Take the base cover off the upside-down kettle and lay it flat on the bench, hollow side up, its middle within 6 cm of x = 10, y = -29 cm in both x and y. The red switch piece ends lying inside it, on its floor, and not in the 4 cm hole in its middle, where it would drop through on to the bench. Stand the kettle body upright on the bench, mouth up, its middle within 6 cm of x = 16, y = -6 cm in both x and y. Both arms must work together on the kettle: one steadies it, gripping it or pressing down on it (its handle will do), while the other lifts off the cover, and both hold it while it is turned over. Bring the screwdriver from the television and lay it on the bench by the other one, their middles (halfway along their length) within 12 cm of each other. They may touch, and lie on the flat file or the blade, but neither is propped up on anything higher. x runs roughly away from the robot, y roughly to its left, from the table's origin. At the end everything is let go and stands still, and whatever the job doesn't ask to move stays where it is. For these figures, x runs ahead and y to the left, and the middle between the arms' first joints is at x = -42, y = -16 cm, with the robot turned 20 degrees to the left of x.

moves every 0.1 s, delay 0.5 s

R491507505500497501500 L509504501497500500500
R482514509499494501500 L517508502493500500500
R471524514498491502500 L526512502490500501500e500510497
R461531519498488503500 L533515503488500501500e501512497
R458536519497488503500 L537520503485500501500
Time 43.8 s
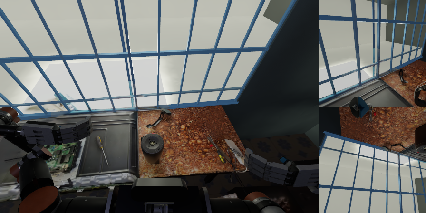C548 R631657317500538593594531488141e691676259 L383664359504534594593465509144e347693330

R456537518498488503500 L541519503485500500500
R456538517499488503500 L542519502485500501500
R455539517499489503500 L542519502485499501500
R454540516499491503500 L543519502486499500500
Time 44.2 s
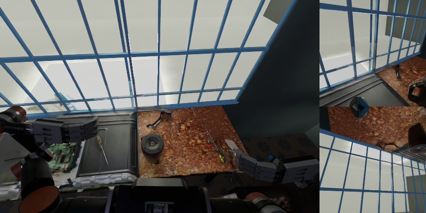C548 R619666324485538592594534501142e690675262 L394669360503547588593467514144e349696331

R454540515499491503500 L543519501485499500500
R454541514500492503500 L543519500485499501500
R453541513501493504500e482494547 L543519500486499501500
R452541511501493504500e478497549 L543519499485498500500
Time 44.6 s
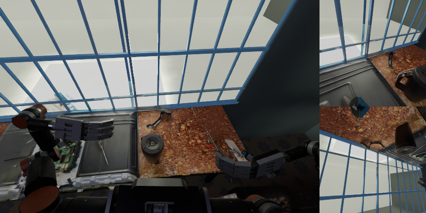C548 R599682332467536587590539517142e689672273 L412677361502567574593472523144e357701334

R452542511502494503500 L543519499485498500500
R452542511503496504500 L543519499486498501500
R451542510502496504500 L544519498486497501500
R450541508503497503500 L544518498486497500500
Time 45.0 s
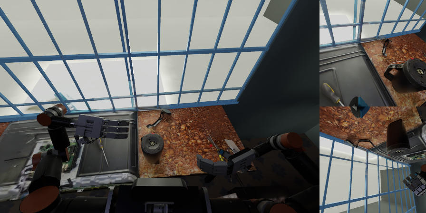C548 R578699340455531584585545529141e684671293 L431686362499583556593479531144e368705337

R450541508504498504500 L543518498486497500500
R450541508504498504500 L542518498486497500500
R449542507504499503500e458536527 L541517498487497500500
R452539506504500503500 L537516498489497500500
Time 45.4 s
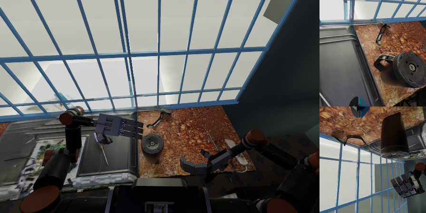C548 R557717346448524582580548537141e672677313 L451694361497593535591488540144e380710338

R454537505504501503500 L534514497489497500500
R461530504504501503500 L528512497491498501500e523505496
R468525502503501502500 L523510498493498501500e520504496
R477518502502501501500 L518506499494498499500
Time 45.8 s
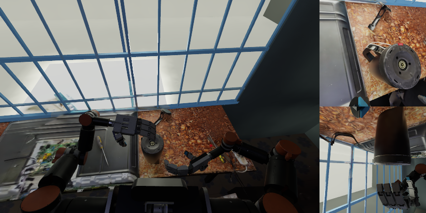C548 R535735351446514583576549542141e656692327 L470702361495599514589498546144e391714337

R485511501502501501500 L512505499496499500500
R493505500 L506503500
R498501499
hold
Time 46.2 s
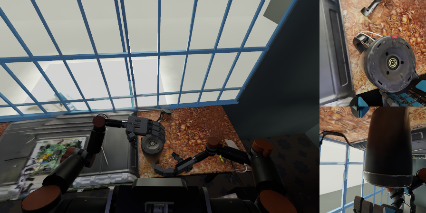C548 R518749354447507585576549543141e641705332 L482707360494600500587505550144e400716335

hold
R493502508 L500508500
R487505516 L501516500
R483505521 L501518500501500499500
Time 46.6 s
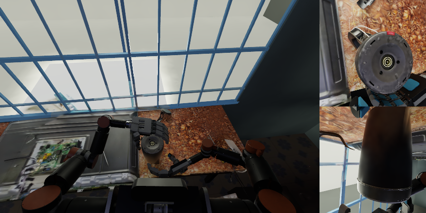C548 R514752354448505585576549544141e635709333 L486709360494600496586507550144e403717334

R481505524500501500500 L501518500
R481502522 L501517500
R482500520 L500515500
R486499515 L500513500
R489498510 L500512500
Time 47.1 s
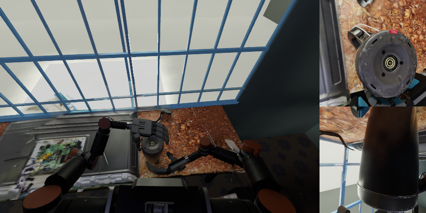C548 R509754360448505585576549544141e629711334 L486714360495600497586506550144e402720333

R493499504500500501486 L502507500499500500483
R495500498500500501486 L504501500499500500483
R495500496500500500490 L504500499500500500490
R495500495500500500488 L504500499500500500486
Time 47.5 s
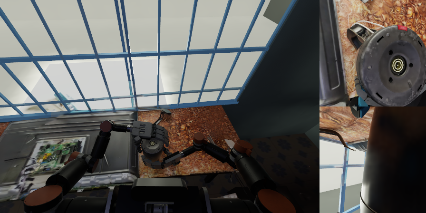C548 R502755369449505586576549543142e618712335 L486721360495600497586506550144e402724331

R497500497 L503500500
hold
hold
hold
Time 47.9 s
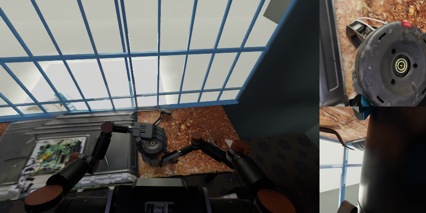C548 R500755369449504586576549543123e614712335 L487722360495600497586506550123e403725330

hold
hold
L500491500
L500481500
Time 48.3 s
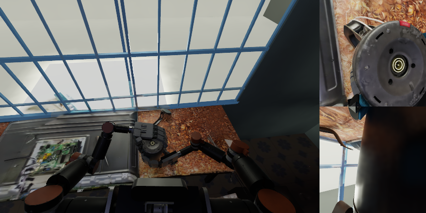C548 R499755369449504586576549543121e614712335 L488722360495600496586506550122e403724330

L500473502502500500500
L501470503504500500500
L503473506511499501500
L505477510517499501500
R503500502499500499518 L506478512521499502500
R505500504499500499518 L507478514524498504500
R505500504500501500523 L507479516528498506500
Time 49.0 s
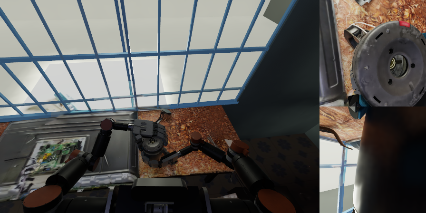C548 R499755369449504586576549543121e614712335 L488712360495600499586505550122e404719333

R505499504501501500517 L507480517531498508500
R511498492500500500507 L507483517533497510500
R516497481 L507485518534496511500
R527496469 L506487516534496512500
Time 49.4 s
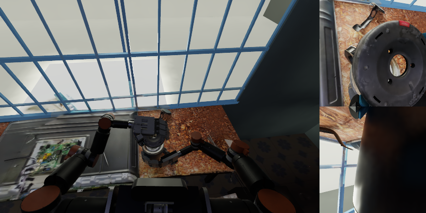C548 R500755369449506586576549542125e615712335 L491702366491595530585492552122e405711336

R535494459 L506489514534496513500
R546498472494500497494 L506490513534497514500e511502496
R553500487488501495494 L506490511534497515500e513507495
R554500499486504494490 L507491508533497514500
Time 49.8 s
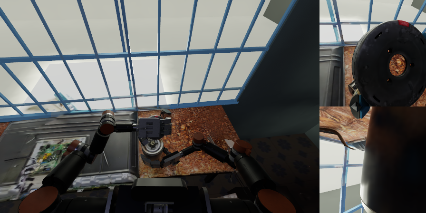C548 R504754366449505586576550542139e623711334 L494694374476565572585478548121e406705338

R555501506483505493492 L507490507533497515505
R553500512482507494493 L508489504533497515505
R550500516482509494493 L509489501533497515505e507514493
R548501519482511494490 L510489498533497516505e508517492
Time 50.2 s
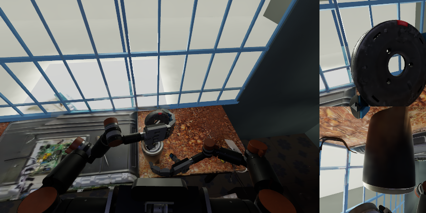C548 R523752353450515585578551537132e643706331 L496689381462512592588473540121e409703337

R547500521481512494491 L511489496532497515505
R545500522480513494489 L511488494530497514505
R543500524481514495491e516489488 L511487492529498514505
R543501524481515496486e513492489 L511487491527498513505e501514494
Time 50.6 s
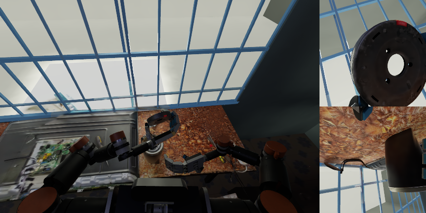C548 R546753357462544581586550513113e658697326 L499684384462455580592475530120e410705336

R542501525481515496487 L510488491524497511505e502518492
R542501525481515496486 L508491492519497509505
R542501524481516496487 L508491491517498508506
R543501522481516496486 L507491492515498507506
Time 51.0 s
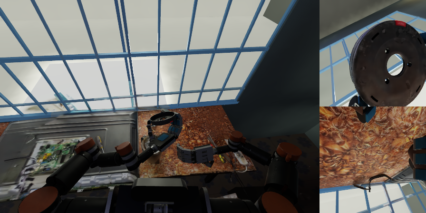C548 R566753366482571568589541480091e666690321 L504677381474415546596483524120e412710333

R543501522482516497487 L505492493513498506506e501509496
R540501519484515498488 L504493495509499504506e500513494
R537502515485513498490 L502497498505499502506
R526509510490509498500 L501498499503500501506
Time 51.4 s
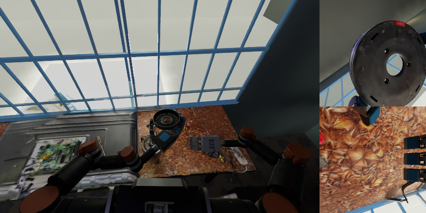C548 R585754377501590544582524449060e669686318 L508672377487402514597490523120e412713332

R514516506495505499500 L500500500501500501506
R506518502 L500500500500500500506
R501516500 L500500500500500500506e502509495
R500509499 L500500500500500500506e501509495
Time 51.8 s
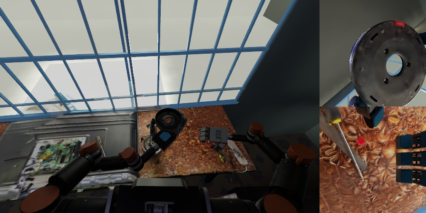C548 R603755384512598515568503427033e669683318 L510669375493400499597493524119e412715331

R499502500 L499501501499500499506
L500500499500500500506
L500500500500500500506
L500500500501500500506
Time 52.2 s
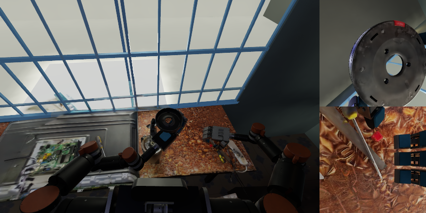C548 R607762386513599511565500424033e668685319 L510669374494400497597494524119e412715331

L500500500500500500506
L500500500500500500506
L500499500500500500506
L500500500500500500506
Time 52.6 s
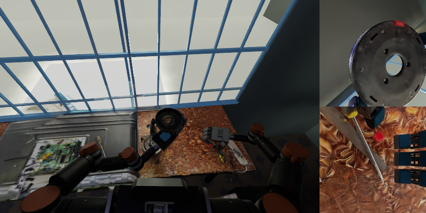C548 R607763386513599510565499424033e668686319 L510669375494400498597493524119e412717330

L500500500501500500506
L500501500500500500506
L500500500500500500506
L500500500500500500506
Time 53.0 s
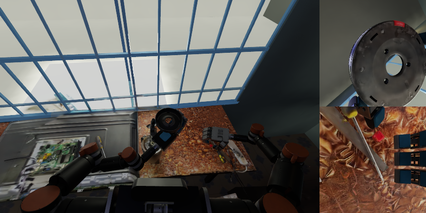C548 R607763386513599510565499424033e668686319 L510669375494400499597494524119e412717330

R503506500504503496500 L500500500500500500506
R505511501508507492500 L500500500500500500506
R504513499504505495500 L500500500500500500506
R501514498 L500500500500500500506
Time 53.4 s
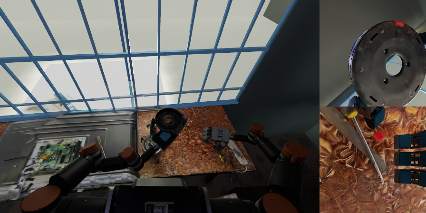C548 R607763386513599510565499424033e668686318 L510669375494400498597493524119e412718330

R498510502499500500491 L500500500500500500506
R496505505499500500491 L500500500500500500506
R497504504500500500493 L500500500500500500506
R498504502500500500493 L500500500500500500506
R499503501500500500491 L500500500500500500506
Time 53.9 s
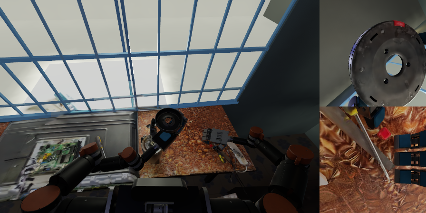C548 R608768386521596516560500420034e671686316 L510669375494400498597493524119e412718330

R500502500500499500492 L500500500500500500506
L500500500500500500506
L500500500500500500506
L500500500500500500506
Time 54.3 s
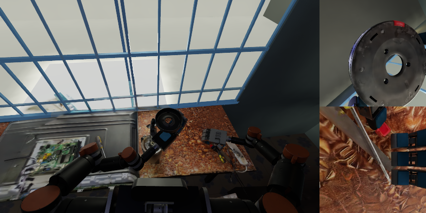C548 R607770388521597515560500420015e669688318 L510669375494400498597493524119e412718330

L500500500500500500506
R499487500 L500500500500500500506
R499473500 L500500500500500500506
R488458501500499501500 L500500500500500500506
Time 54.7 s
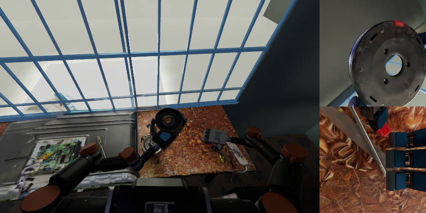C548 R607770388521597516560500420007e669687318 L510669375494400498597493524119e412718330

R475447501498498501500 L500500500500500500506
R471442503498497501500 L500500500500500500506
R470440505 L500500500500500500506
R471438505500499501500 L500500500500500500506
R472437505 L500500500500500500506
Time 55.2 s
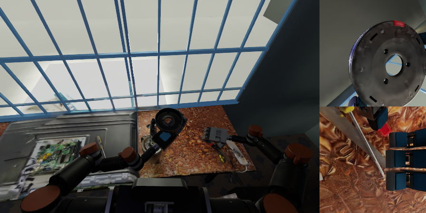C548 R604759388520597514561499421007e669681317 L510669375494400498597493524119e412718330

R473437506 L500500500500500500506
R473436505501501501500 L500500500500500500506
R472437504 L500500500500500500506
R472438503502501501500 L500500500500500500506
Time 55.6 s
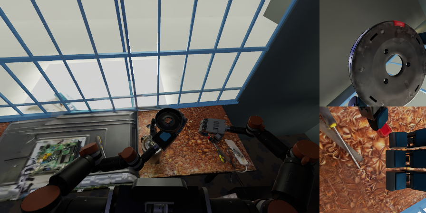C548 R591733389517598511563498422007e665666318 L510669375494400498597493524119e412718330

R469439500503502500500e480471493 L500500500500500500506
R468441498503502500500 L500500500500500500506
R464443494503502500500 L500500500500500500506
R461446491 L500500500500500500506
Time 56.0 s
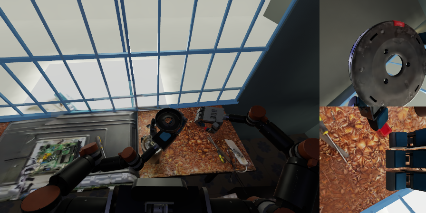C548 R579705391516598511562499421007e658651317 L510669375494400498597493524119e412718330

R458451487502501499500 L500500500500500500506
R454456483502501498500 L500500500500500500506
R453465480502499497500 L500500500500500500506
R453472477502499498500 L500500500500500500506
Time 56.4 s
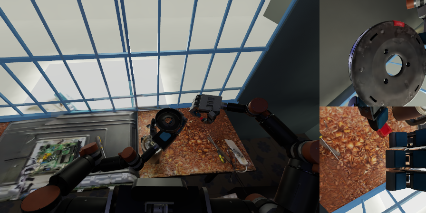C548 R564679390516598513559501419007e647638314 L510669375494400498597493524119e412718330

R460481478501499498500 L500500500500500500506
R467488481501498497500 L500500500500500500506
R476492487 L500500500500500500506
R483495491 L500500500500500500506
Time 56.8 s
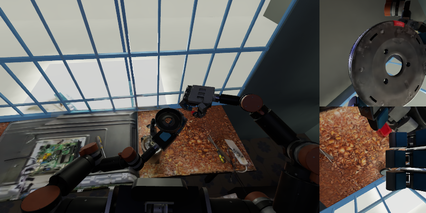C548 R544659383518597515558502419007e632626309 L510669375494400498597493524119e412718330

R492498495 L500500500500500500506
L500500500500500500506
L500500500500500500506
L500500500500500500506
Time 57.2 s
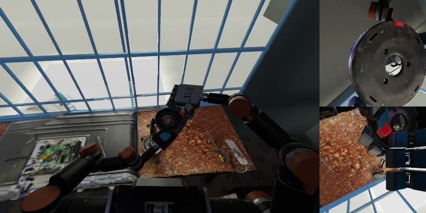C548 R530653375520597516559501420007e620621305 L510669375494400498597493524119e412718330

R500513499 L500500500500500500506
R499525498499499500500 L500500500500500500506
R500523499 L500500500500500500506
R500519500 L500500500500500500506
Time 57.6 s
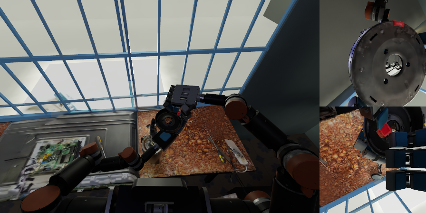C548 R527652374520597516559501420007e618621304 L510669375494400498597493524119e412718330

R500510500500500499524 L500500500500500500506
R501502499500500499524 L500500500500500500506
R500501499500500500510 L500500500500500500506
L500500500500500500506
L500500500500500500506
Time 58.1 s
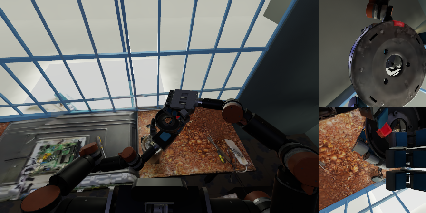C548 R527662373520597516560500420007e620621305 L510669375494400498597493524119e412718330

L500500500500500500506
L500500500500500500506
L500500500500500500506
R500489500 L500500500500500500506
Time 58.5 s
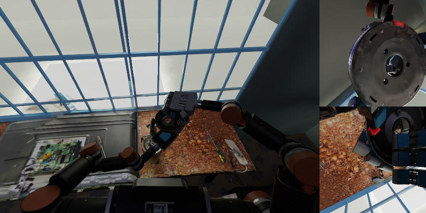C548 R527663373521597515560500420025e620621305 L510669375494400498597493524119e412718330

R500477500 L500500500500500500506
R496478496498504503517 L500500500500500500506
R493483493496508505517 L500500500500500500506
R491491489495511507534 L500500500500500500506
R489496486493514510528 L500500500500500500506
R490498486493514510537 L500500500500500500506
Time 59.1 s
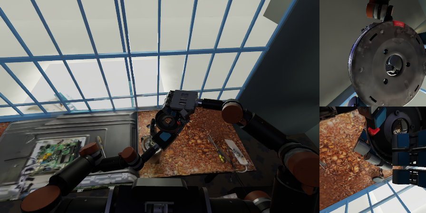C548 R527658373521597515560500420026e619620303 L510669375494400498597493524119e412718330

R490499486493514509528 L500500500500500500506
R495506491496509505540 L500500500500500500506
R499512497500503501540 L500500500500500500506
R499507499499501500529 L500500500500500500506
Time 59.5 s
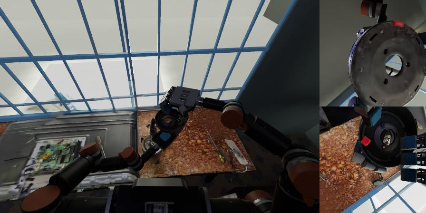C548 R523653368509600502545498411066e616616294 L510669375494400498597493524119e412718330

R500501500499500500514 L500500500500500500506
R500500500500500500505 L500500500500500500506
Re496499497 L500500500500500500506
L500500500500500500506
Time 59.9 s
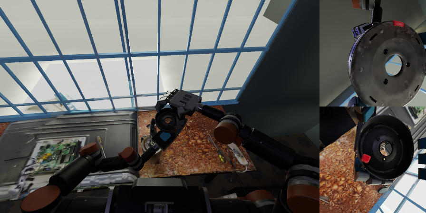C548 R520655364500600495533496406126e612612284 L510669375494400498597493524119e412718330

L500500500500500500506
L500500500500500500506
L500500500500500500506
L500500500500500500506
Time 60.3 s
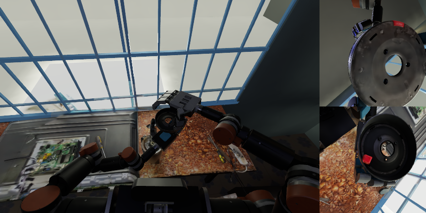C548 R520656364500600495533495406139e611612284 L510669375494400498597493524119e412718330

L500500500500500500506
L500500500500500500506
L500500500500500500506
R500509499 L500500500500500500506
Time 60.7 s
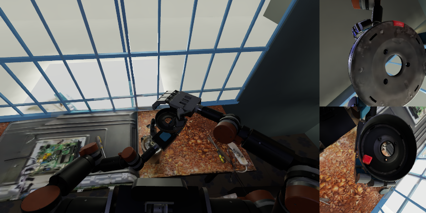C548 R520655364500600494533495406139e611612283 L510669375494400498597493524119e412718330

R499517499501500500500 L500500500500500500506
R499519499 L500500500500500500506
R500518499501500501500 L500500500500500500507
R500515499 L500500500500500500506
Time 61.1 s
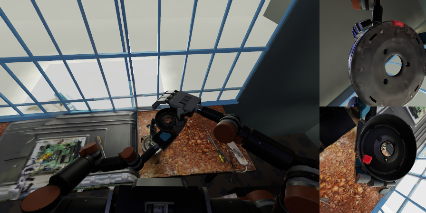C548 R520655364500600495533495406139e611612284 L510669375494400498597493524119e412718330

R500514499 L500500500500500500506
R498507502499500500487 L500500500500500500506
R496501503499500500487 L500500500500500500506
R495501503500500500488 L500500500500500500506
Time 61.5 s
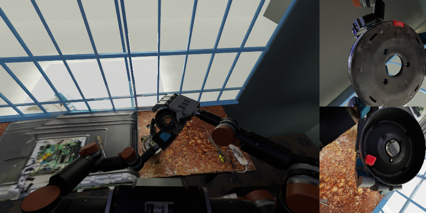C548 R520663364500600497533497406139e612612285 L510669375494400498597493524119e412718330

R495501503500500500487 L500500500500500500506
R498500502 L500500500500500500506
R500501501500500500505 L500500500500500500506
R500501500500500500505 L500500500500500500506
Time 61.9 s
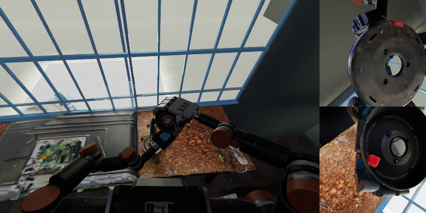C548 R519666365499600496533496406126e613613288 L510669375494400498597493524119e412718330

R500500500500500499505 L500499500500500500506
R500500500500500499505 L500499500500500500506
R500501500500500500505 L500500500500500500506
R501501500500500500505 L500500500500500500506
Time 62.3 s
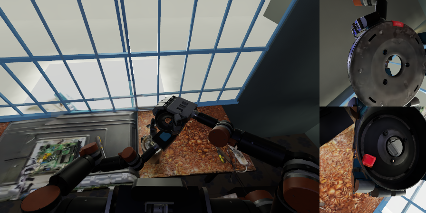C548 R518666366499600496533497406120e611613288 L510669375494400498597493524119e412718330

R501501500500500500505 L500500500500500500505
R500501500500500500505 L500500500500500500505
R500501500500500500505 L500500500500500500506
R500500500500500500505 L500500500500500500506
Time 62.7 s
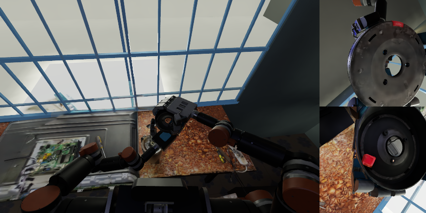C548 R518666366499600496533497406119e611613288 L510669375494400498597493524119e412717330

R500500500500500500505 L500500500500500500505
R501501500500500500505 L500500500500500500505
R501501500500500500505 L497500497500500500520
R500500500500500500505 L495500495500500500520
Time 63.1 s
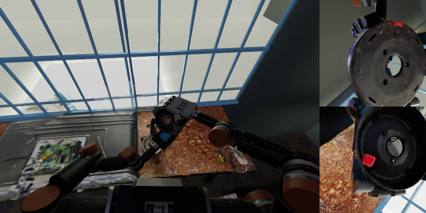C548 R518666366499600496533497406119e611613288 L510669375494400498597493524119e412718330

R500500500500500500505 L494500494500500500519
R500500500500500500505 L494500494500500500516
R501489499500500500505 L496508499502500502506
R502477498500500500505 L497516503504500503500
R515492483499497500500 L492506511513500510500
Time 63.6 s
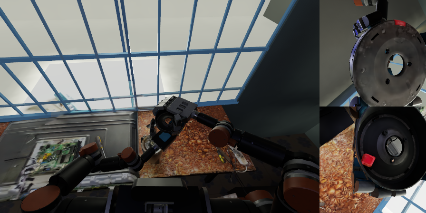C548 R518666366499600496533497406118e611613288 L509669373494400498597493524124e411718330

R528510468499494499500 L487493518522500517500
R533517463498493500500 L484492518526499519494e459477515
R535521462498493501500 L485496516528498519494e463482509
R536524464498493501500 L485502514528497519495
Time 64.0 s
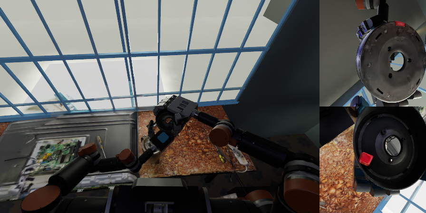C548 R518662365499600496533496406117e615613286 L507672372496400494597495524138e406717331

R537526466498492500500 L487506509529497521500
R537529471498492500500 L487511507529496522483
R536532476498492501500 L488515506529496522484
R534537484498492501500 L489519505529496522487e481499498
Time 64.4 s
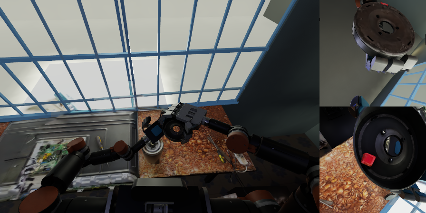C548 R532670349501600494542494410118e632615284 L501669379523413457596512525132e392710336

R533541491498493501500 L489522504529496522485e483500497
R529543499497495501500 L487524504528497522485
R525546507498496501500 L487527504529496523486
R520548515 L487528505529497522495
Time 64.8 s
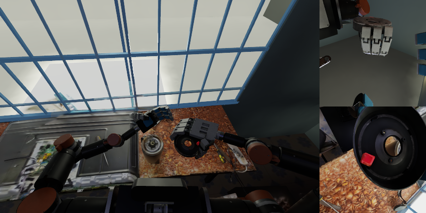C548 R549683336503600492553492416117e655625286 L497674381549454426587529540109e381704338

R516548521499499501500 L486530505529499523500
R512550524499501501500 L484529507528499522494
R509550527499503501500 L484527508528500521500
R506550527499505500500e499536523 L486522508523501517500
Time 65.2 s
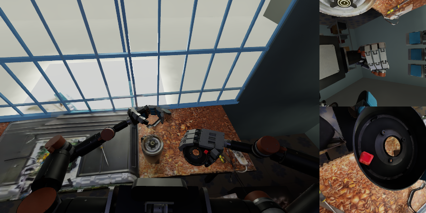C548 R562703336504600492562491422117e670641293 L492686383560512421572534560075e374703337

R503551527499507500500e497537522 L488517507519501513500
R502550524498508501500 L492512505514501509495
R501549522498509501500 L494507504508501506495e505510499
R501543516499509500500 L497503502504500503500e507514499
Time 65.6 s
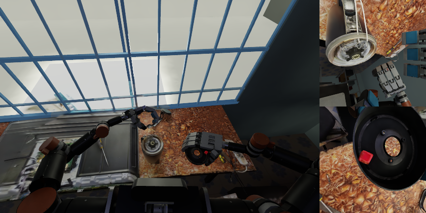C548 R568724347503600493561492421117e675659304 L485700385546566440560526575069e371702336

R500536510499508500500
R500530506498505501500
R500528502
R500523501 Le508511499
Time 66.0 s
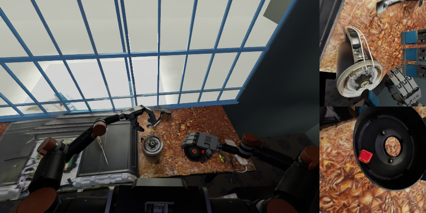C548 R569746359502600492551492414117e675677311 L481707388533584457558518579063e370702336

R500518500 Le509514499
R500509499
R499502499
hold
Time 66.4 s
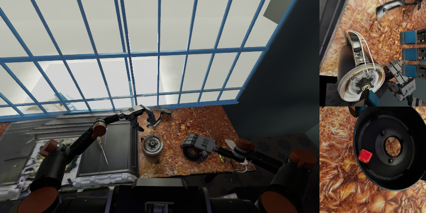C548 R570761362501600491544491411117e674691312 L481707388533584457558518580063e372706336

hold
hold
hold
hold
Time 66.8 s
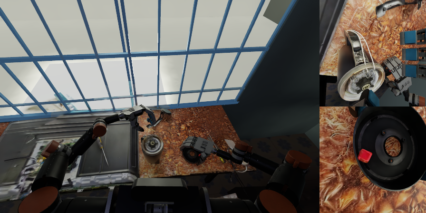C548 R569765362501600490544491411117e674696312 L481706388533584457558518580063e373708336

hold
hold
R503499499500501500518
R507499497500501500518
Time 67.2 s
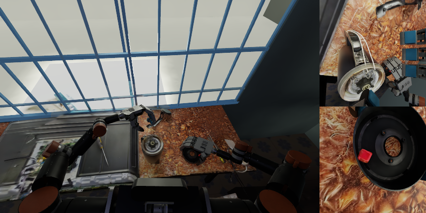C548 R569765362501600490544491411117e674696312 L481707388533584457558518580063e374708336

R508499496500500500520
R507499496500500499516
R504487498500500499507
R501475500
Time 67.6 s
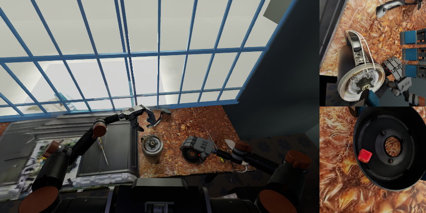C548 R570765362501600491544491410122e674695311 L481707388533584457558518580063e374709336

R496474494508495498500
R491477486515491496500
R486485481520488495500
R482492479525485495500
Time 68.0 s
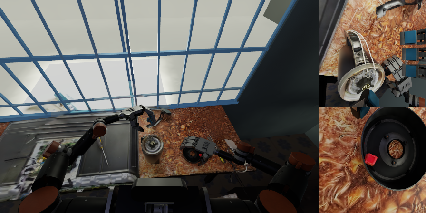C548 R572763360501599490543490410139e676693309 L481707388533584457558518580063e374709335

R478495479525483497500
R475497480525483498500e492505511
R473499483525483499500
R472499485524483500500
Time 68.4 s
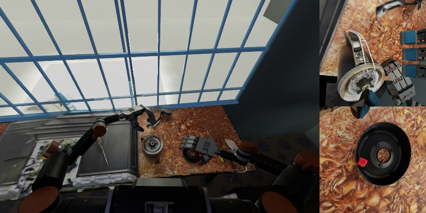C548 R569753355507599512554507416139e677689309 L481707388533584457558518580063e374709335

R469499489525484501500
R467501491525484502500
R465502495525484502500
R464502498525485502500e471512523
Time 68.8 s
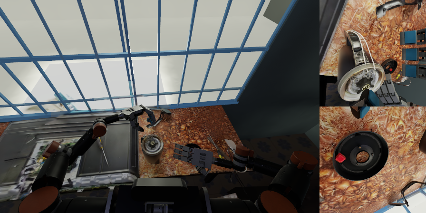C548 R558751347502585553575534443139e674693311 L481707388533584457558518580063e374709335

R462501502524487503500e467511523
R460502504523488502500
R460502507521490501500
R462501511518491501500
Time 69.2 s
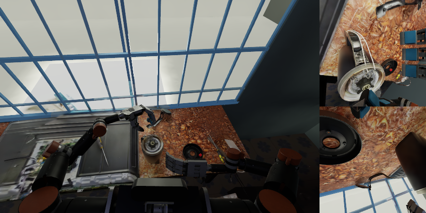C548 R544751344484556581584551481140e666700318 L481707388533584457558518580063e374709335

R467500511514493501500
R472499510511496501500
R480499508508497500500
R486500505505498500500
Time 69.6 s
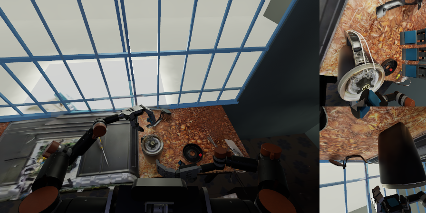C548 R527752347467523591582554516140e652706327 L481707388533584457558518580063e374709335

R493500503
hold
hold
hold
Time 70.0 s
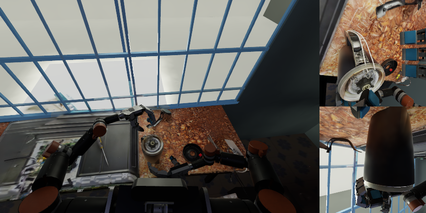C548 R515752352459506591580550533140e641708332 L481707388533584457558518580063e374709335

R495502508
R489505517499500499500
R485506522
R483505524
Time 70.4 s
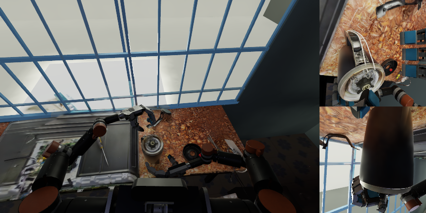C548 R513752353459504591580550534140e637709333 L481707388533584457558518580063e374709335

R484503523
R485500523
R488499518
R491499512
R494500504500500500483
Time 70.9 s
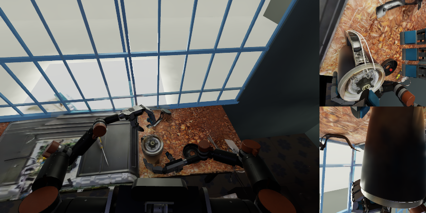C548 R507754362459505591580549534141e630710334 L481707388533584457558518580063e374709335

R495500498500500500483
R495501497500500499484
R495501497500500500481
R496500498500500500460
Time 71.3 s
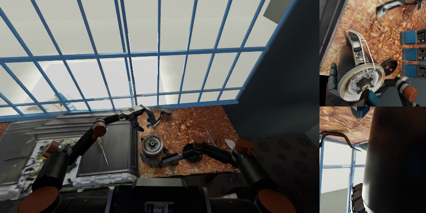C548 R502755370459505591580549534141e622711335 L481707388533584457558518580063e374709335

R497501498500500500460
R499501498500500500460
hold
hold
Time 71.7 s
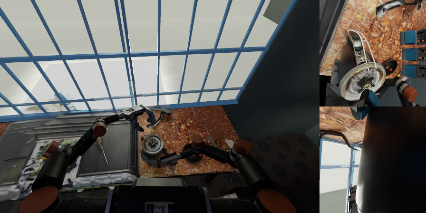C548 R500755369459505591580549534122e619711335 L481707388533584457558518580063e374709335

hold
hold
hold
R501488499500499499490
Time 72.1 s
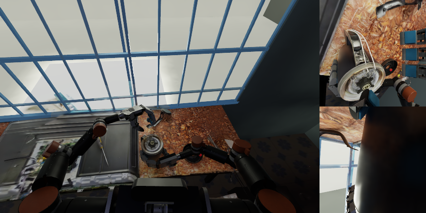C548 R499755368459505591580549534121e619711335 L481707388533584457558518580063e374709335

R501475499
R504470493500495494460
R507471485499490489460 Le506508499
R511469485500489492460 L500504498499500499500e506514497
R515468486499489494460 L501507495497500497500
R519469489496490498460 L501508495497500497500
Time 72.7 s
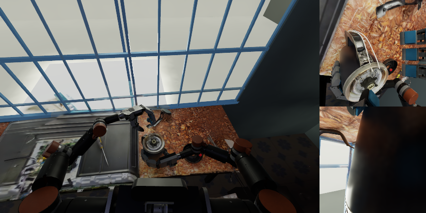C548 R499749368458506591580549534108e620705336 L481707388533584457558518580063e374709335

R521469492495491502490 L500507496
R516477495496493502490 L500507496498499498500
R511484497497496501490 L500506496
R506491499 L500504498
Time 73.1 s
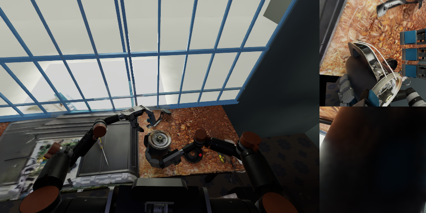C548 R504737360445515582580539546105e624691339 L481708386535583456558518579063e375712334

R501497501 Le505505499
hold
hold
hold
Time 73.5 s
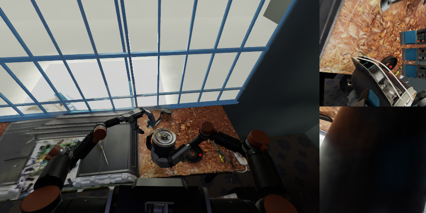C548 R511726357436520574573544551104e627685339 L482711385538580454558518579063e374716333

hold
L505512499497500501500
L511524498495500501500
L513526494496501501500
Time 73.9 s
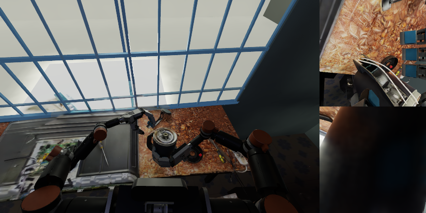C548 R511726357436520574573544551104e628684339 L482711385538580454558519579063e375717332

L512524491497501501500
L509519491498500500493
L507516490499500500493
L503509494500500500460
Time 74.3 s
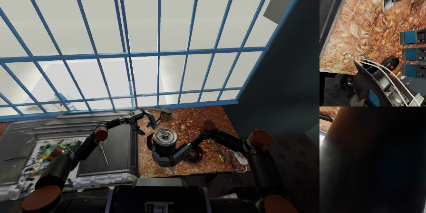C548 R511726357436520574573544551104e628684339 L484716384537579451558522578063e376719332

L501502499500500500460e497498501
L500500500500500500496e498496502
L500500500500500501491
hold
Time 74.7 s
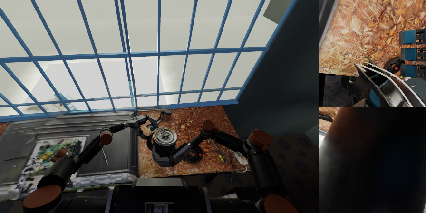C548 R511726357436520574573544551104e628684339 L488725380536578448558525577055e378723330

hold
hold
hold
hold
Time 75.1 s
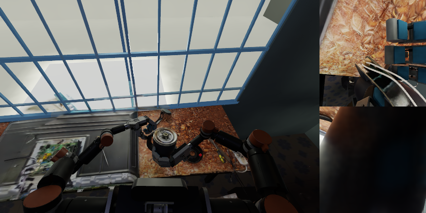C548 R511726357436520574573544552104e628684339 L488725380536578448558525577006e378723330

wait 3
R501497498494500501490 L500501498494500500500
R501494496488500501490 L500502496488501501500
R501490494482501502490 L501503494482501502500
R501486493477501503490 L502503492477501502500
R502486495475501503490 L502503491476501503500
R502485496473501503490 L501502490475501504500
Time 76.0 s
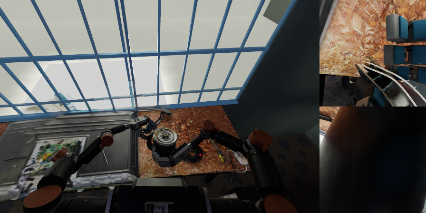C548 R511725357436522573573547550104e628685339 L489725379536575445558528576007e378722330

R502485498473500504490 L501503490474500504500
R503486500473500504490 L501502490474500504500
R503487502473500504490 L500501489474500504500
R503487503473500504490 L500500489473500504500
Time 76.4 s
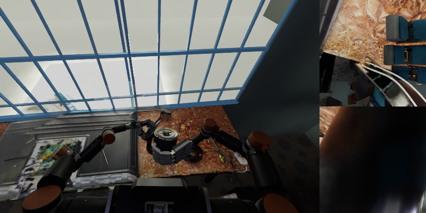C548 R512719354435543563571563530104e628689339 L489727376532553422558554561007e380719332

R503489504473500504490 L500499489474500504500
R503490506473500505490 L501498490474499505500
R504491508473499505490 L500498490474499505500
R504492509473499505490 L499496490474499504500
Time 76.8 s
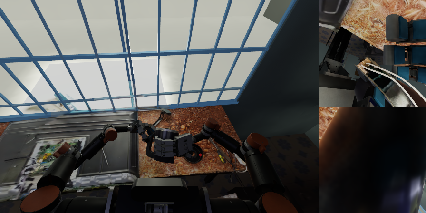C548 R513713354432562540567574500103e627695338 L489727371530518406554578532006e383715334

R503493510473499505490 L499495491474499505500
R504495511473498505490 L500495491474499505500
R503496512473498505490 L499494492474499505500
R503497513473498505490 L499493493474498505500
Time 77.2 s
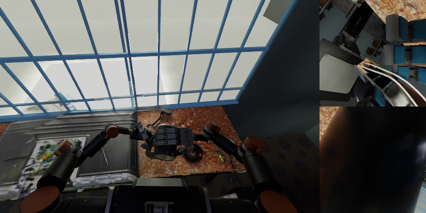C548 R515708356427568511562572469102e627703337 L490727366531480407548588497006e385713336

R503499513473498505490 L500492495474498505500
R503501514473498505490 L499492496474499505500
R503502514473498505490 L499491497474498505500
R502504515474498505490 L499491498474497505500e500506498
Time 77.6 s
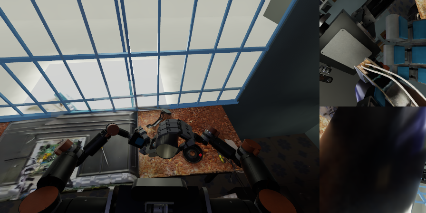C548 R516705361422560482558557442101e626710335 L489724362536446424541582461006e386711336

R502506515474497506490 L499492500475498505500e501507498
R502507515474497506490 L499491501475498505500
R501508513476497505490 L500492502477497505500
R501509512479498505490 L500493503480498504500
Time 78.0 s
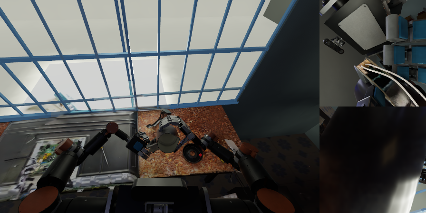C548 R517704368419541458556533424101e626717332 L489720360543423454537562431006e386710337

R501508510483498504490 L500495504483498503500
R500507508485498503490 L500495504486498503500
R500505505489498502490 L500497502490499502500
R501504503493499502490 L500498502493499501500e502507498
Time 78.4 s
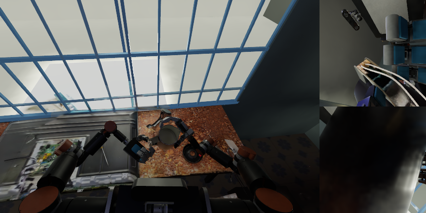C548 R518707375419514443558506419100e626723329 L489716361552415488536534413006e386712336

R500502502496500501490 L500499502496500501500e502507498
hold
hold
hold
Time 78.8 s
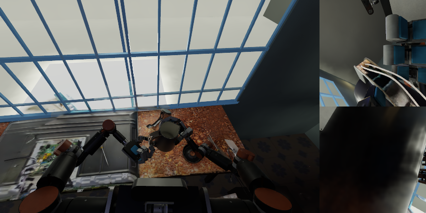C548 R518710379420497440560491420100e626726327 L489714362556417509537515408006e386712336

hold
L500500500500499500536
L500500500500499500536
L499500500500500500513
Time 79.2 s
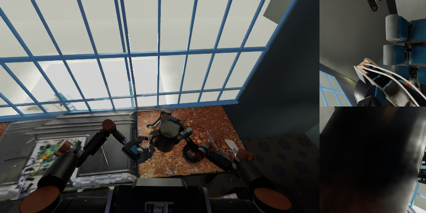C548 R518711379420494440560489421100e626726327 L489714362556418512537513408006e386713336

hold
hold
hold
L500500500500500500524
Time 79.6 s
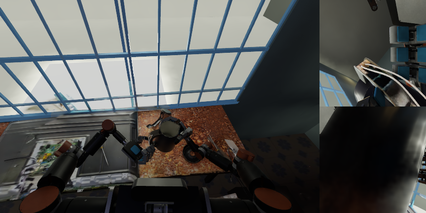C548 R518711379420494440560489421100e626726327 L489714362556418512538513408036e386713336

L500500500500500500524
L500500500500500500509
hold
hold
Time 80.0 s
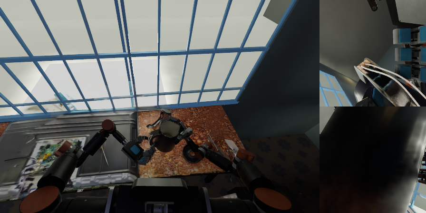C548 R518711379420494440560489421100e626726327 L489714363556418512538513408037e386713336

hold
L488500494
L476500489
R501508512499502497490 L466500490508501498500
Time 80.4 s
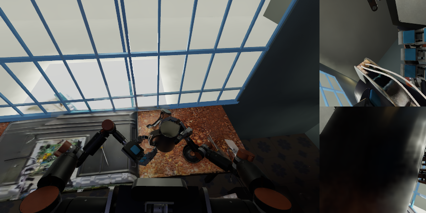C548 R518711379420494440560489421100e626726327 L489714363556418512538513408058e383714335

R501515524498505493490 L461499491516502495500
R502518534498508492490 L464498498524502493500
R503521541498510492490 L468498504531503492500
R504522542496510492490 L469500507532503493500
R505523541493509493490 L469501508532503493500
R504524536491507492490 L469503508533504493500
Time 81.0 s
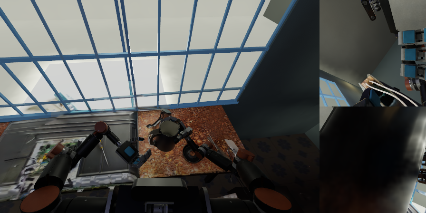C548 R518715384418497443556484419100e625725327 L475713358553415500536523410059e374714333

R502525531489506491490 L469504509533505494500
R502520521492504494490 L468505510532505495500
R501515512495502496490 L468506511531504494500
R500514505498501498490 L468508511531505494500
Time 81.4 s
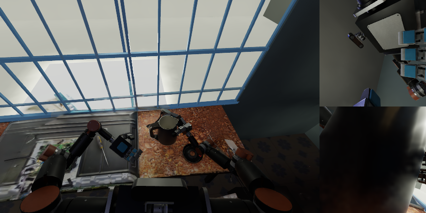C548 R520725403410504456541472413100e621724329 L461713359540421454537560429059e368713332

R500513501 L468509512532505495500
R499508500 L468508513532505495500
L467509513532505496500
R504500494500500500516 L468510514532505496496
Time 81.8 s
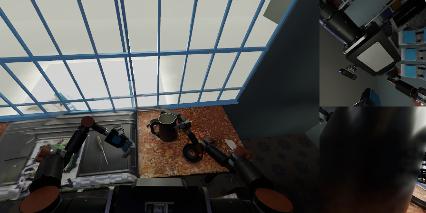C548 R521735413408509461532457416100e618722330 L446716363528452417540585465059e365710332

R508500487500500500517 L468511513531506495500
R511500484499500500523 L469510514531506495500
R512499482500500500511 L469510515531505496500
R512498482500500500511 L469511514531505496500
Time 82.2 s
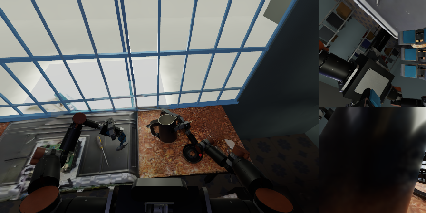C548 R521738413408508461532457416100e618723329 L432721368517499401546589507059e361708332

R511498482499500500509 L469511514531506496500
R510498484500500500512 L469511514531505496500
R509499487500500500510 L469510514532505496500
R508499489500500500517 L469511513532505497495
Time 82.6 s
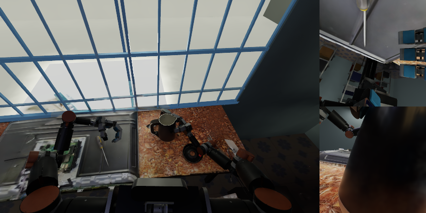C548 R525738406408509461532457416114e626727326 L417726375509547412554572544056e356708330

R506499491500500500514 L470511513531505497495
R510489497500501500506 L472511512529505498500
R515479503 L475509511528504499500e488502490
R517472505 L481510508522502499500e490502491
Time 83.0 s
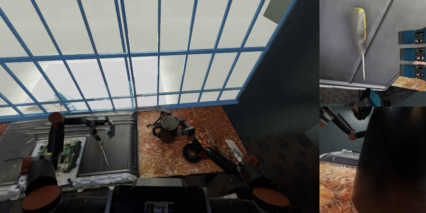C548 R529736399408509461532457416127e634731321 L403731381506585447563538568056e351710326

R516467505 L485512505515501500500
R516459505 L493514503507501500500
R517453505 L499515501
R516457504 L501508500
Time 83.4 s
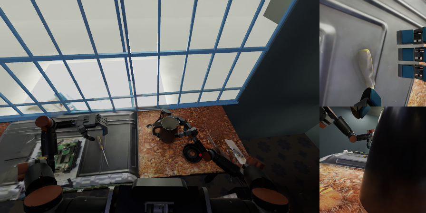C548 R533731397408509461532457416139e640732318 L391736387506600493570501572050e347712323

R513463503
R509474502
R506483501
R503492501
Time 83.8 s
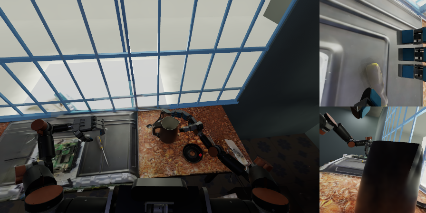C548 R540714399408510462531457415139e646728318 L387742388506600506571491570050e345714321

hold
hold
hold
L500508500
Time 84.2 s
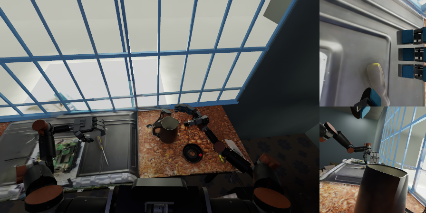C548 R545702400408508461531457416139e650722320 L388743388506600506571491570050e346714321

L501516500500499500500
L502518500
L501518500
L501513500
L501510500
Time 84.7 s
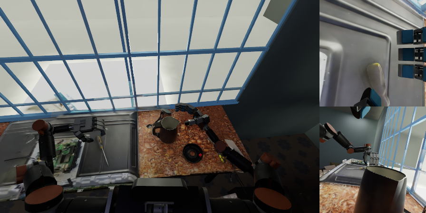C548 R545701400408509461531457415139e651721321 L387744388506600506571491570050e346715321

L503507502500500500488
L506503504500500500488
L504502502500500500496
L501502500500500500495
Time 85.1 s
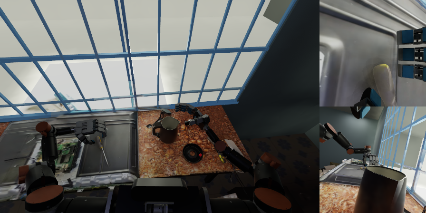C548 R545701400408509461531457415139e651721321 L388751388506600506570491571050e348716321

L500502500500500500473
L500501500500500500476
hold
hold
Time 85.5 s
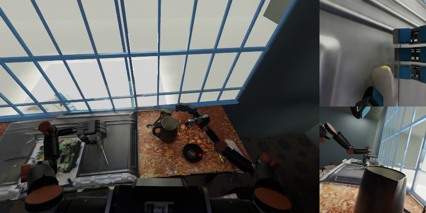C548 R545701400408509461531457415139e651721321 L389753389506600506570491571036e349717322

hold
hold
R496497501499496498489 L500487500
R491494503499493497489 L500473500
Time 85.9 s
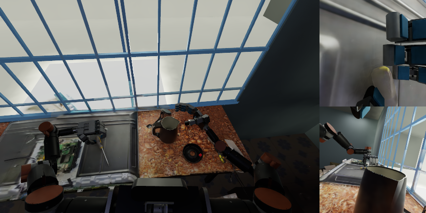C548 R545701400408509461531457415139e651721321 L389754389506600506570491571007e349717323

R489491504499493496491 L519469505501501500500
R488491505499492494492 L537468510502502500500
R485490505498491491491 L550470511504503500500
R484487506497491491493 L558472513504502499500
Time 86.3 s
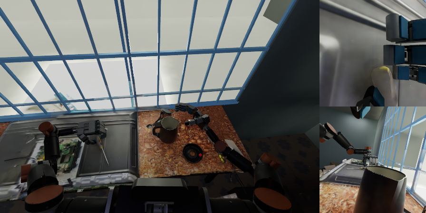C548 R544701400409510459533456417132e651719322 L390751389506600506570491571007e349717323

R483487505497492488491e489452519 L560473512504501499500
R483488505496495487492 L560472512505501499500e517496511
R483489504497496485491 L560472511505500498500e518494511
R483490503496497485492 L560472509505499499500
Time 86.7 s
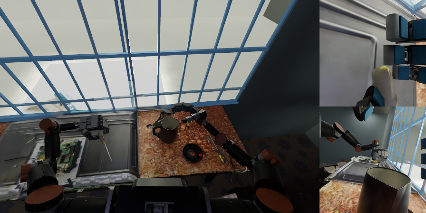C548 R539698402417516447539449423115e647710328 L404737393507599509571489569007e351716324

R485490502496500484492 L560472509506498499500
R486491501497501484492 L561471509506497498500
R487492500498502484491 L561471508506497497500
R487493499498504484493 L560471507507497497500
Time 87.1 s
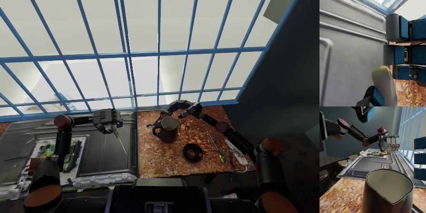C548 R531693404427528438535437431095e642688334 L430725399509598515571483569007e360716329

R489494499500504484493 L560471506507496498500e530487510
R489494498501504485493 L561471506507496498500e533485510
R491495498502505488495 L557472506507496497500
R493497498503505490500 L554473505506496496500
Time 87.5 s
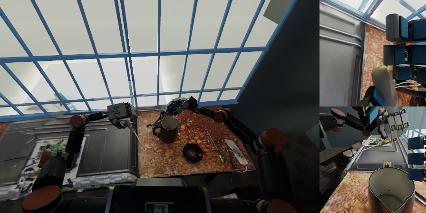C548 R525690405433539437517426435077e631666335 L457712403511596524566475570007e373714334

R495498498502504491500 L545479504505497497500
R495498498502503493500 L537482503505497498500
R496498499502502494494 L526487502504498499500
R498499499502502495494 L518491500502499499500
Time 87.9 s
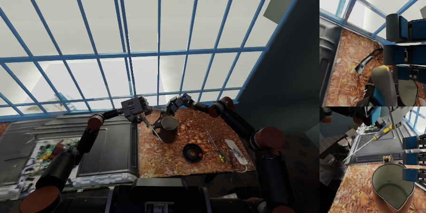C548 R521688405439553442496424435064e619652332 L483699407513593535560464572007e387710337

R498499499 L509495500
L502499499e506502499
L500500500e505503499
hold
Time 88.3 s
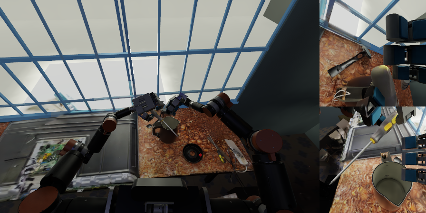C548 R519687404443562446483427433056e612645329 L499692409514589542555457572007e400706338

hold
hold
R495507494501503502495
R490513489502505505495
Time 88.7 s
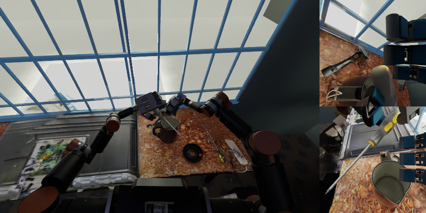C548 R519687404443564448481428433053e610644327 L501690409515589543554456572007e404706338

R489516487503503503500
R488517487503502502500
R488515489
R489513491
R494508497500500499486e499508506
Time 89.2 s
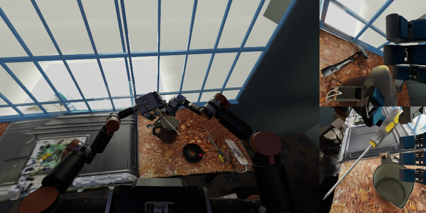C548 R516689402438561451482428433047e609642326 L501690409515589543554456572007e404706338

R500505502500500499486e505510508
R500502501499500501476
R500501500499500500475
hold
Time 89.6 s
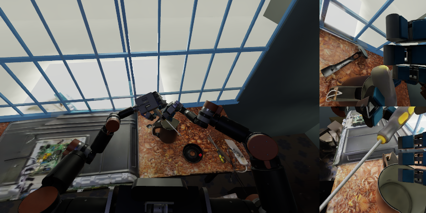C548 R511695397436561454482430431047e607639324 L501690409515589543554456572007e404706338

R500500500500500500505
hold
hold
hold
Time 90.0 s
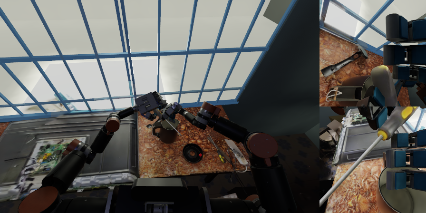C548 R511697398436562454481430432005e607641326 L501690409515589543554456572007e404706338

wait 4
L500500500500500500540
L500500500500500500540
L500500500500500500525
L500500500500500500512
L500500500500500500505
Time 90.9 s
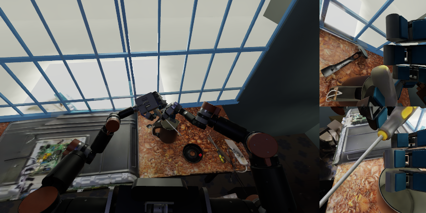C548 R511697398436562454481429432007e607642326 L501690409515589543554456572007e404706338

hold
hold
hold
L499491495
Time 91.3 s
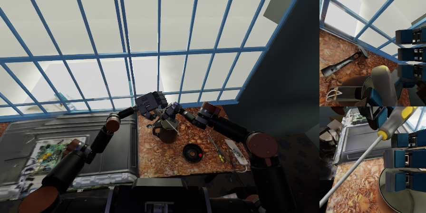C548 R511697398436562454481430432007e607642326 L501690409515589543554456572050e404706338

L497481491
R511504505503504494500 L493476490
R522507510505508488500 L490475489
R533510513507512482500e489493492 L484477491
R543514516509516477500e483495492 L479479493e493499502
R543514513509517476500 L476480494501500500505e494499502
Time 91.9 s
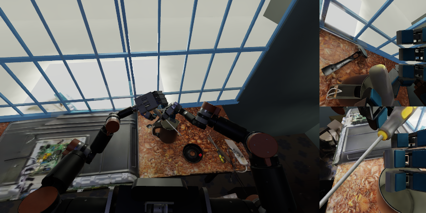C548 R511697398436562454481430432007e606641325 L501686407515589542554457572050e403705338

R543515511510518475500 L476480494500500500505
R542517507510519476500 L476482495
R540519504509519477500e489546526 L477482495
R537523499507519479500 L482486496
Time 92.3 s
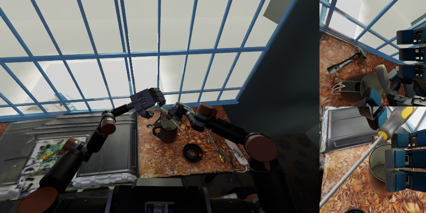C548 R526702404449581473451446432007e601639322 L494676402514589543554457572051e399702339

R536527495506519481500 L487490498e502501500
R536531492505517483500 L494495499e509504500
R537536489504516484500
R539539489503513485500
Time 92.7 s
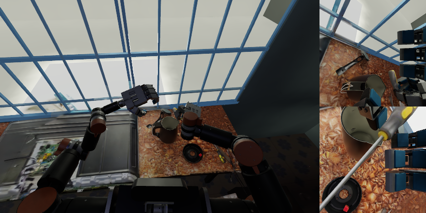C548 R547708408481598499417483446007e591649324 L484668399514589543555457572054e396701340

R539543489501511487500
R541541491501507488500 Le510505499
R542544491500504491500 Le512505499
R543542495499501492500
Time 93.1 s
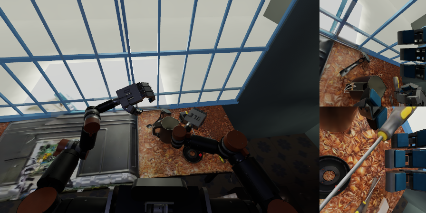C548 R565719406513599510405515472007e589675333 L480665399514589543554457572055e396700341

R541542497498498494500e536533504
R536535498498497496500e537530502
R530530498498496498500
R521521499499497499500 Le513505498
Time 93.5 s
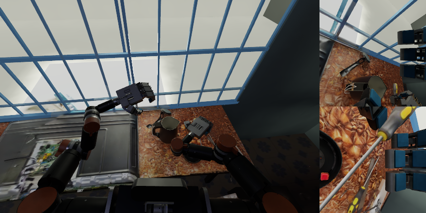C548 R583737401531595510407532484007e593695335 L480665399514589543554457572055e397701341

R514514500499498499500 Le513505498
R507507500
R502502499
R500500500
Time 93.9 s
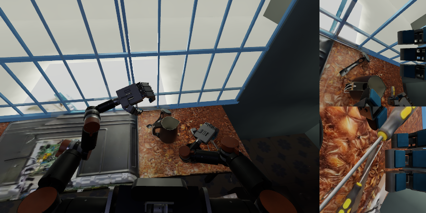C548 R598753400536593509410537478007e605705336 L480665399514589543555457572055e398701340

hold
hold
hold
hold
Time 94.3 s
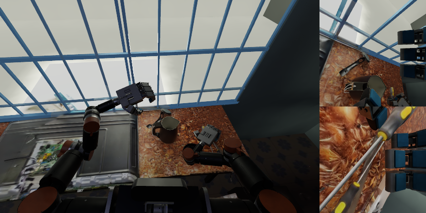C548 R601756400536593509410538476007e610708336 L480665399514589543554457572055e400702340

hold
hold
R501507505503495500500
R501515510505490501500
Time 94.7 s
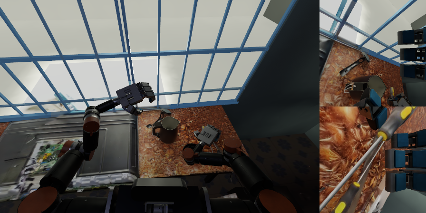C548 R601756400537593509410538476007e611708336 L480665399514589543555457572055e401702340

R502517507503492500500
R502516505502494500500
R501516503501497500500
R501515500
R499508499500500500517
R500502499500500500517e503506498
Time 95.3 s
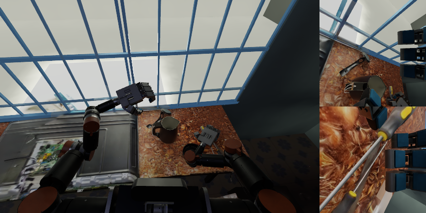C548 R601761404534592518413538469007e613711335 L480665399514589543555457572055e401702340

R500500500500500500506e504504498
hold
hold
hold
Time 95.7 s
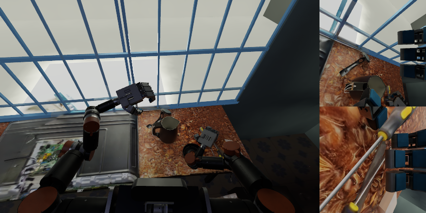C548 R602766404534592520414539467016e614715333 L480665399514589543555457572055e401702340

R500498500500500500519
R500496500500500500519
R500486500500500500510
R500476500
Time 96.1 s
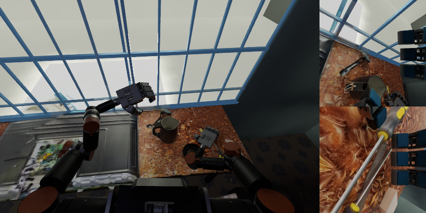C548 R602766404534592520414539467021e614716333 L480665399514589543555457572055e401702340

R500470499500497500506
R500467497500495500506
R501468491501489500510
R500471485501483500508e540475502
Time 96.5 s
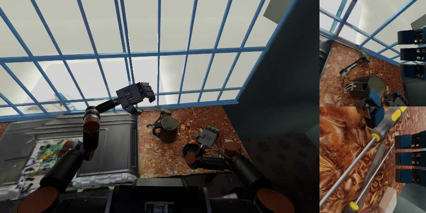C548 R601763404534592519414539467039e616713334 L480665399514589543555457572055e401702340

R501474484500484500508e537477499
R501477485500486500506
R500483489500490500506
R500488493500493500500
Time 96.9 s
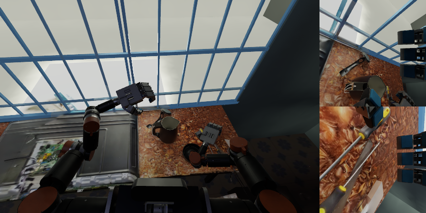C548 R601750402531592523418538458047e624704337 L480665399514589543555457572055e401702340

R500494497500496500500
hold
Re497497501
Re497497501
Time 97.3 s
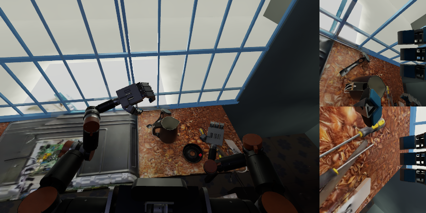C548 R601741395526592529428538442056e636694337 L480665399514589543555457572055e401702340

hold
hold
hold
hold
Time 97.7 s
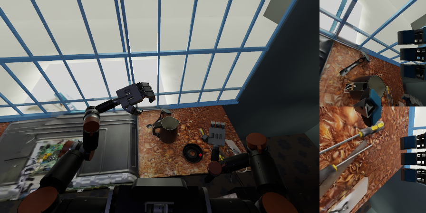C548 R601739394525592530430538439057e639691336 L480665399514589543554457572055e401702340

hold
hold
hold
hold
hold
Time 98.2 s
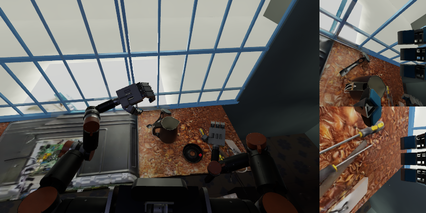C548 R601739394525592530430538439057e638691336 L480665399514589543554457572055e401702340

hold
hold
hold
hold
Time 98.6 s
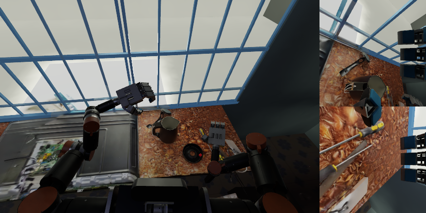C548 R601739394525592530430538439057e638691336 L480665399514589543555457572055e401702340

hold
hold
hold
hold
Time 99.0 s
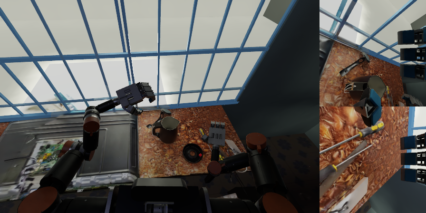C548 R601739394525592530430538439057e638691336 L480665399514589543554457572055e401702340

done
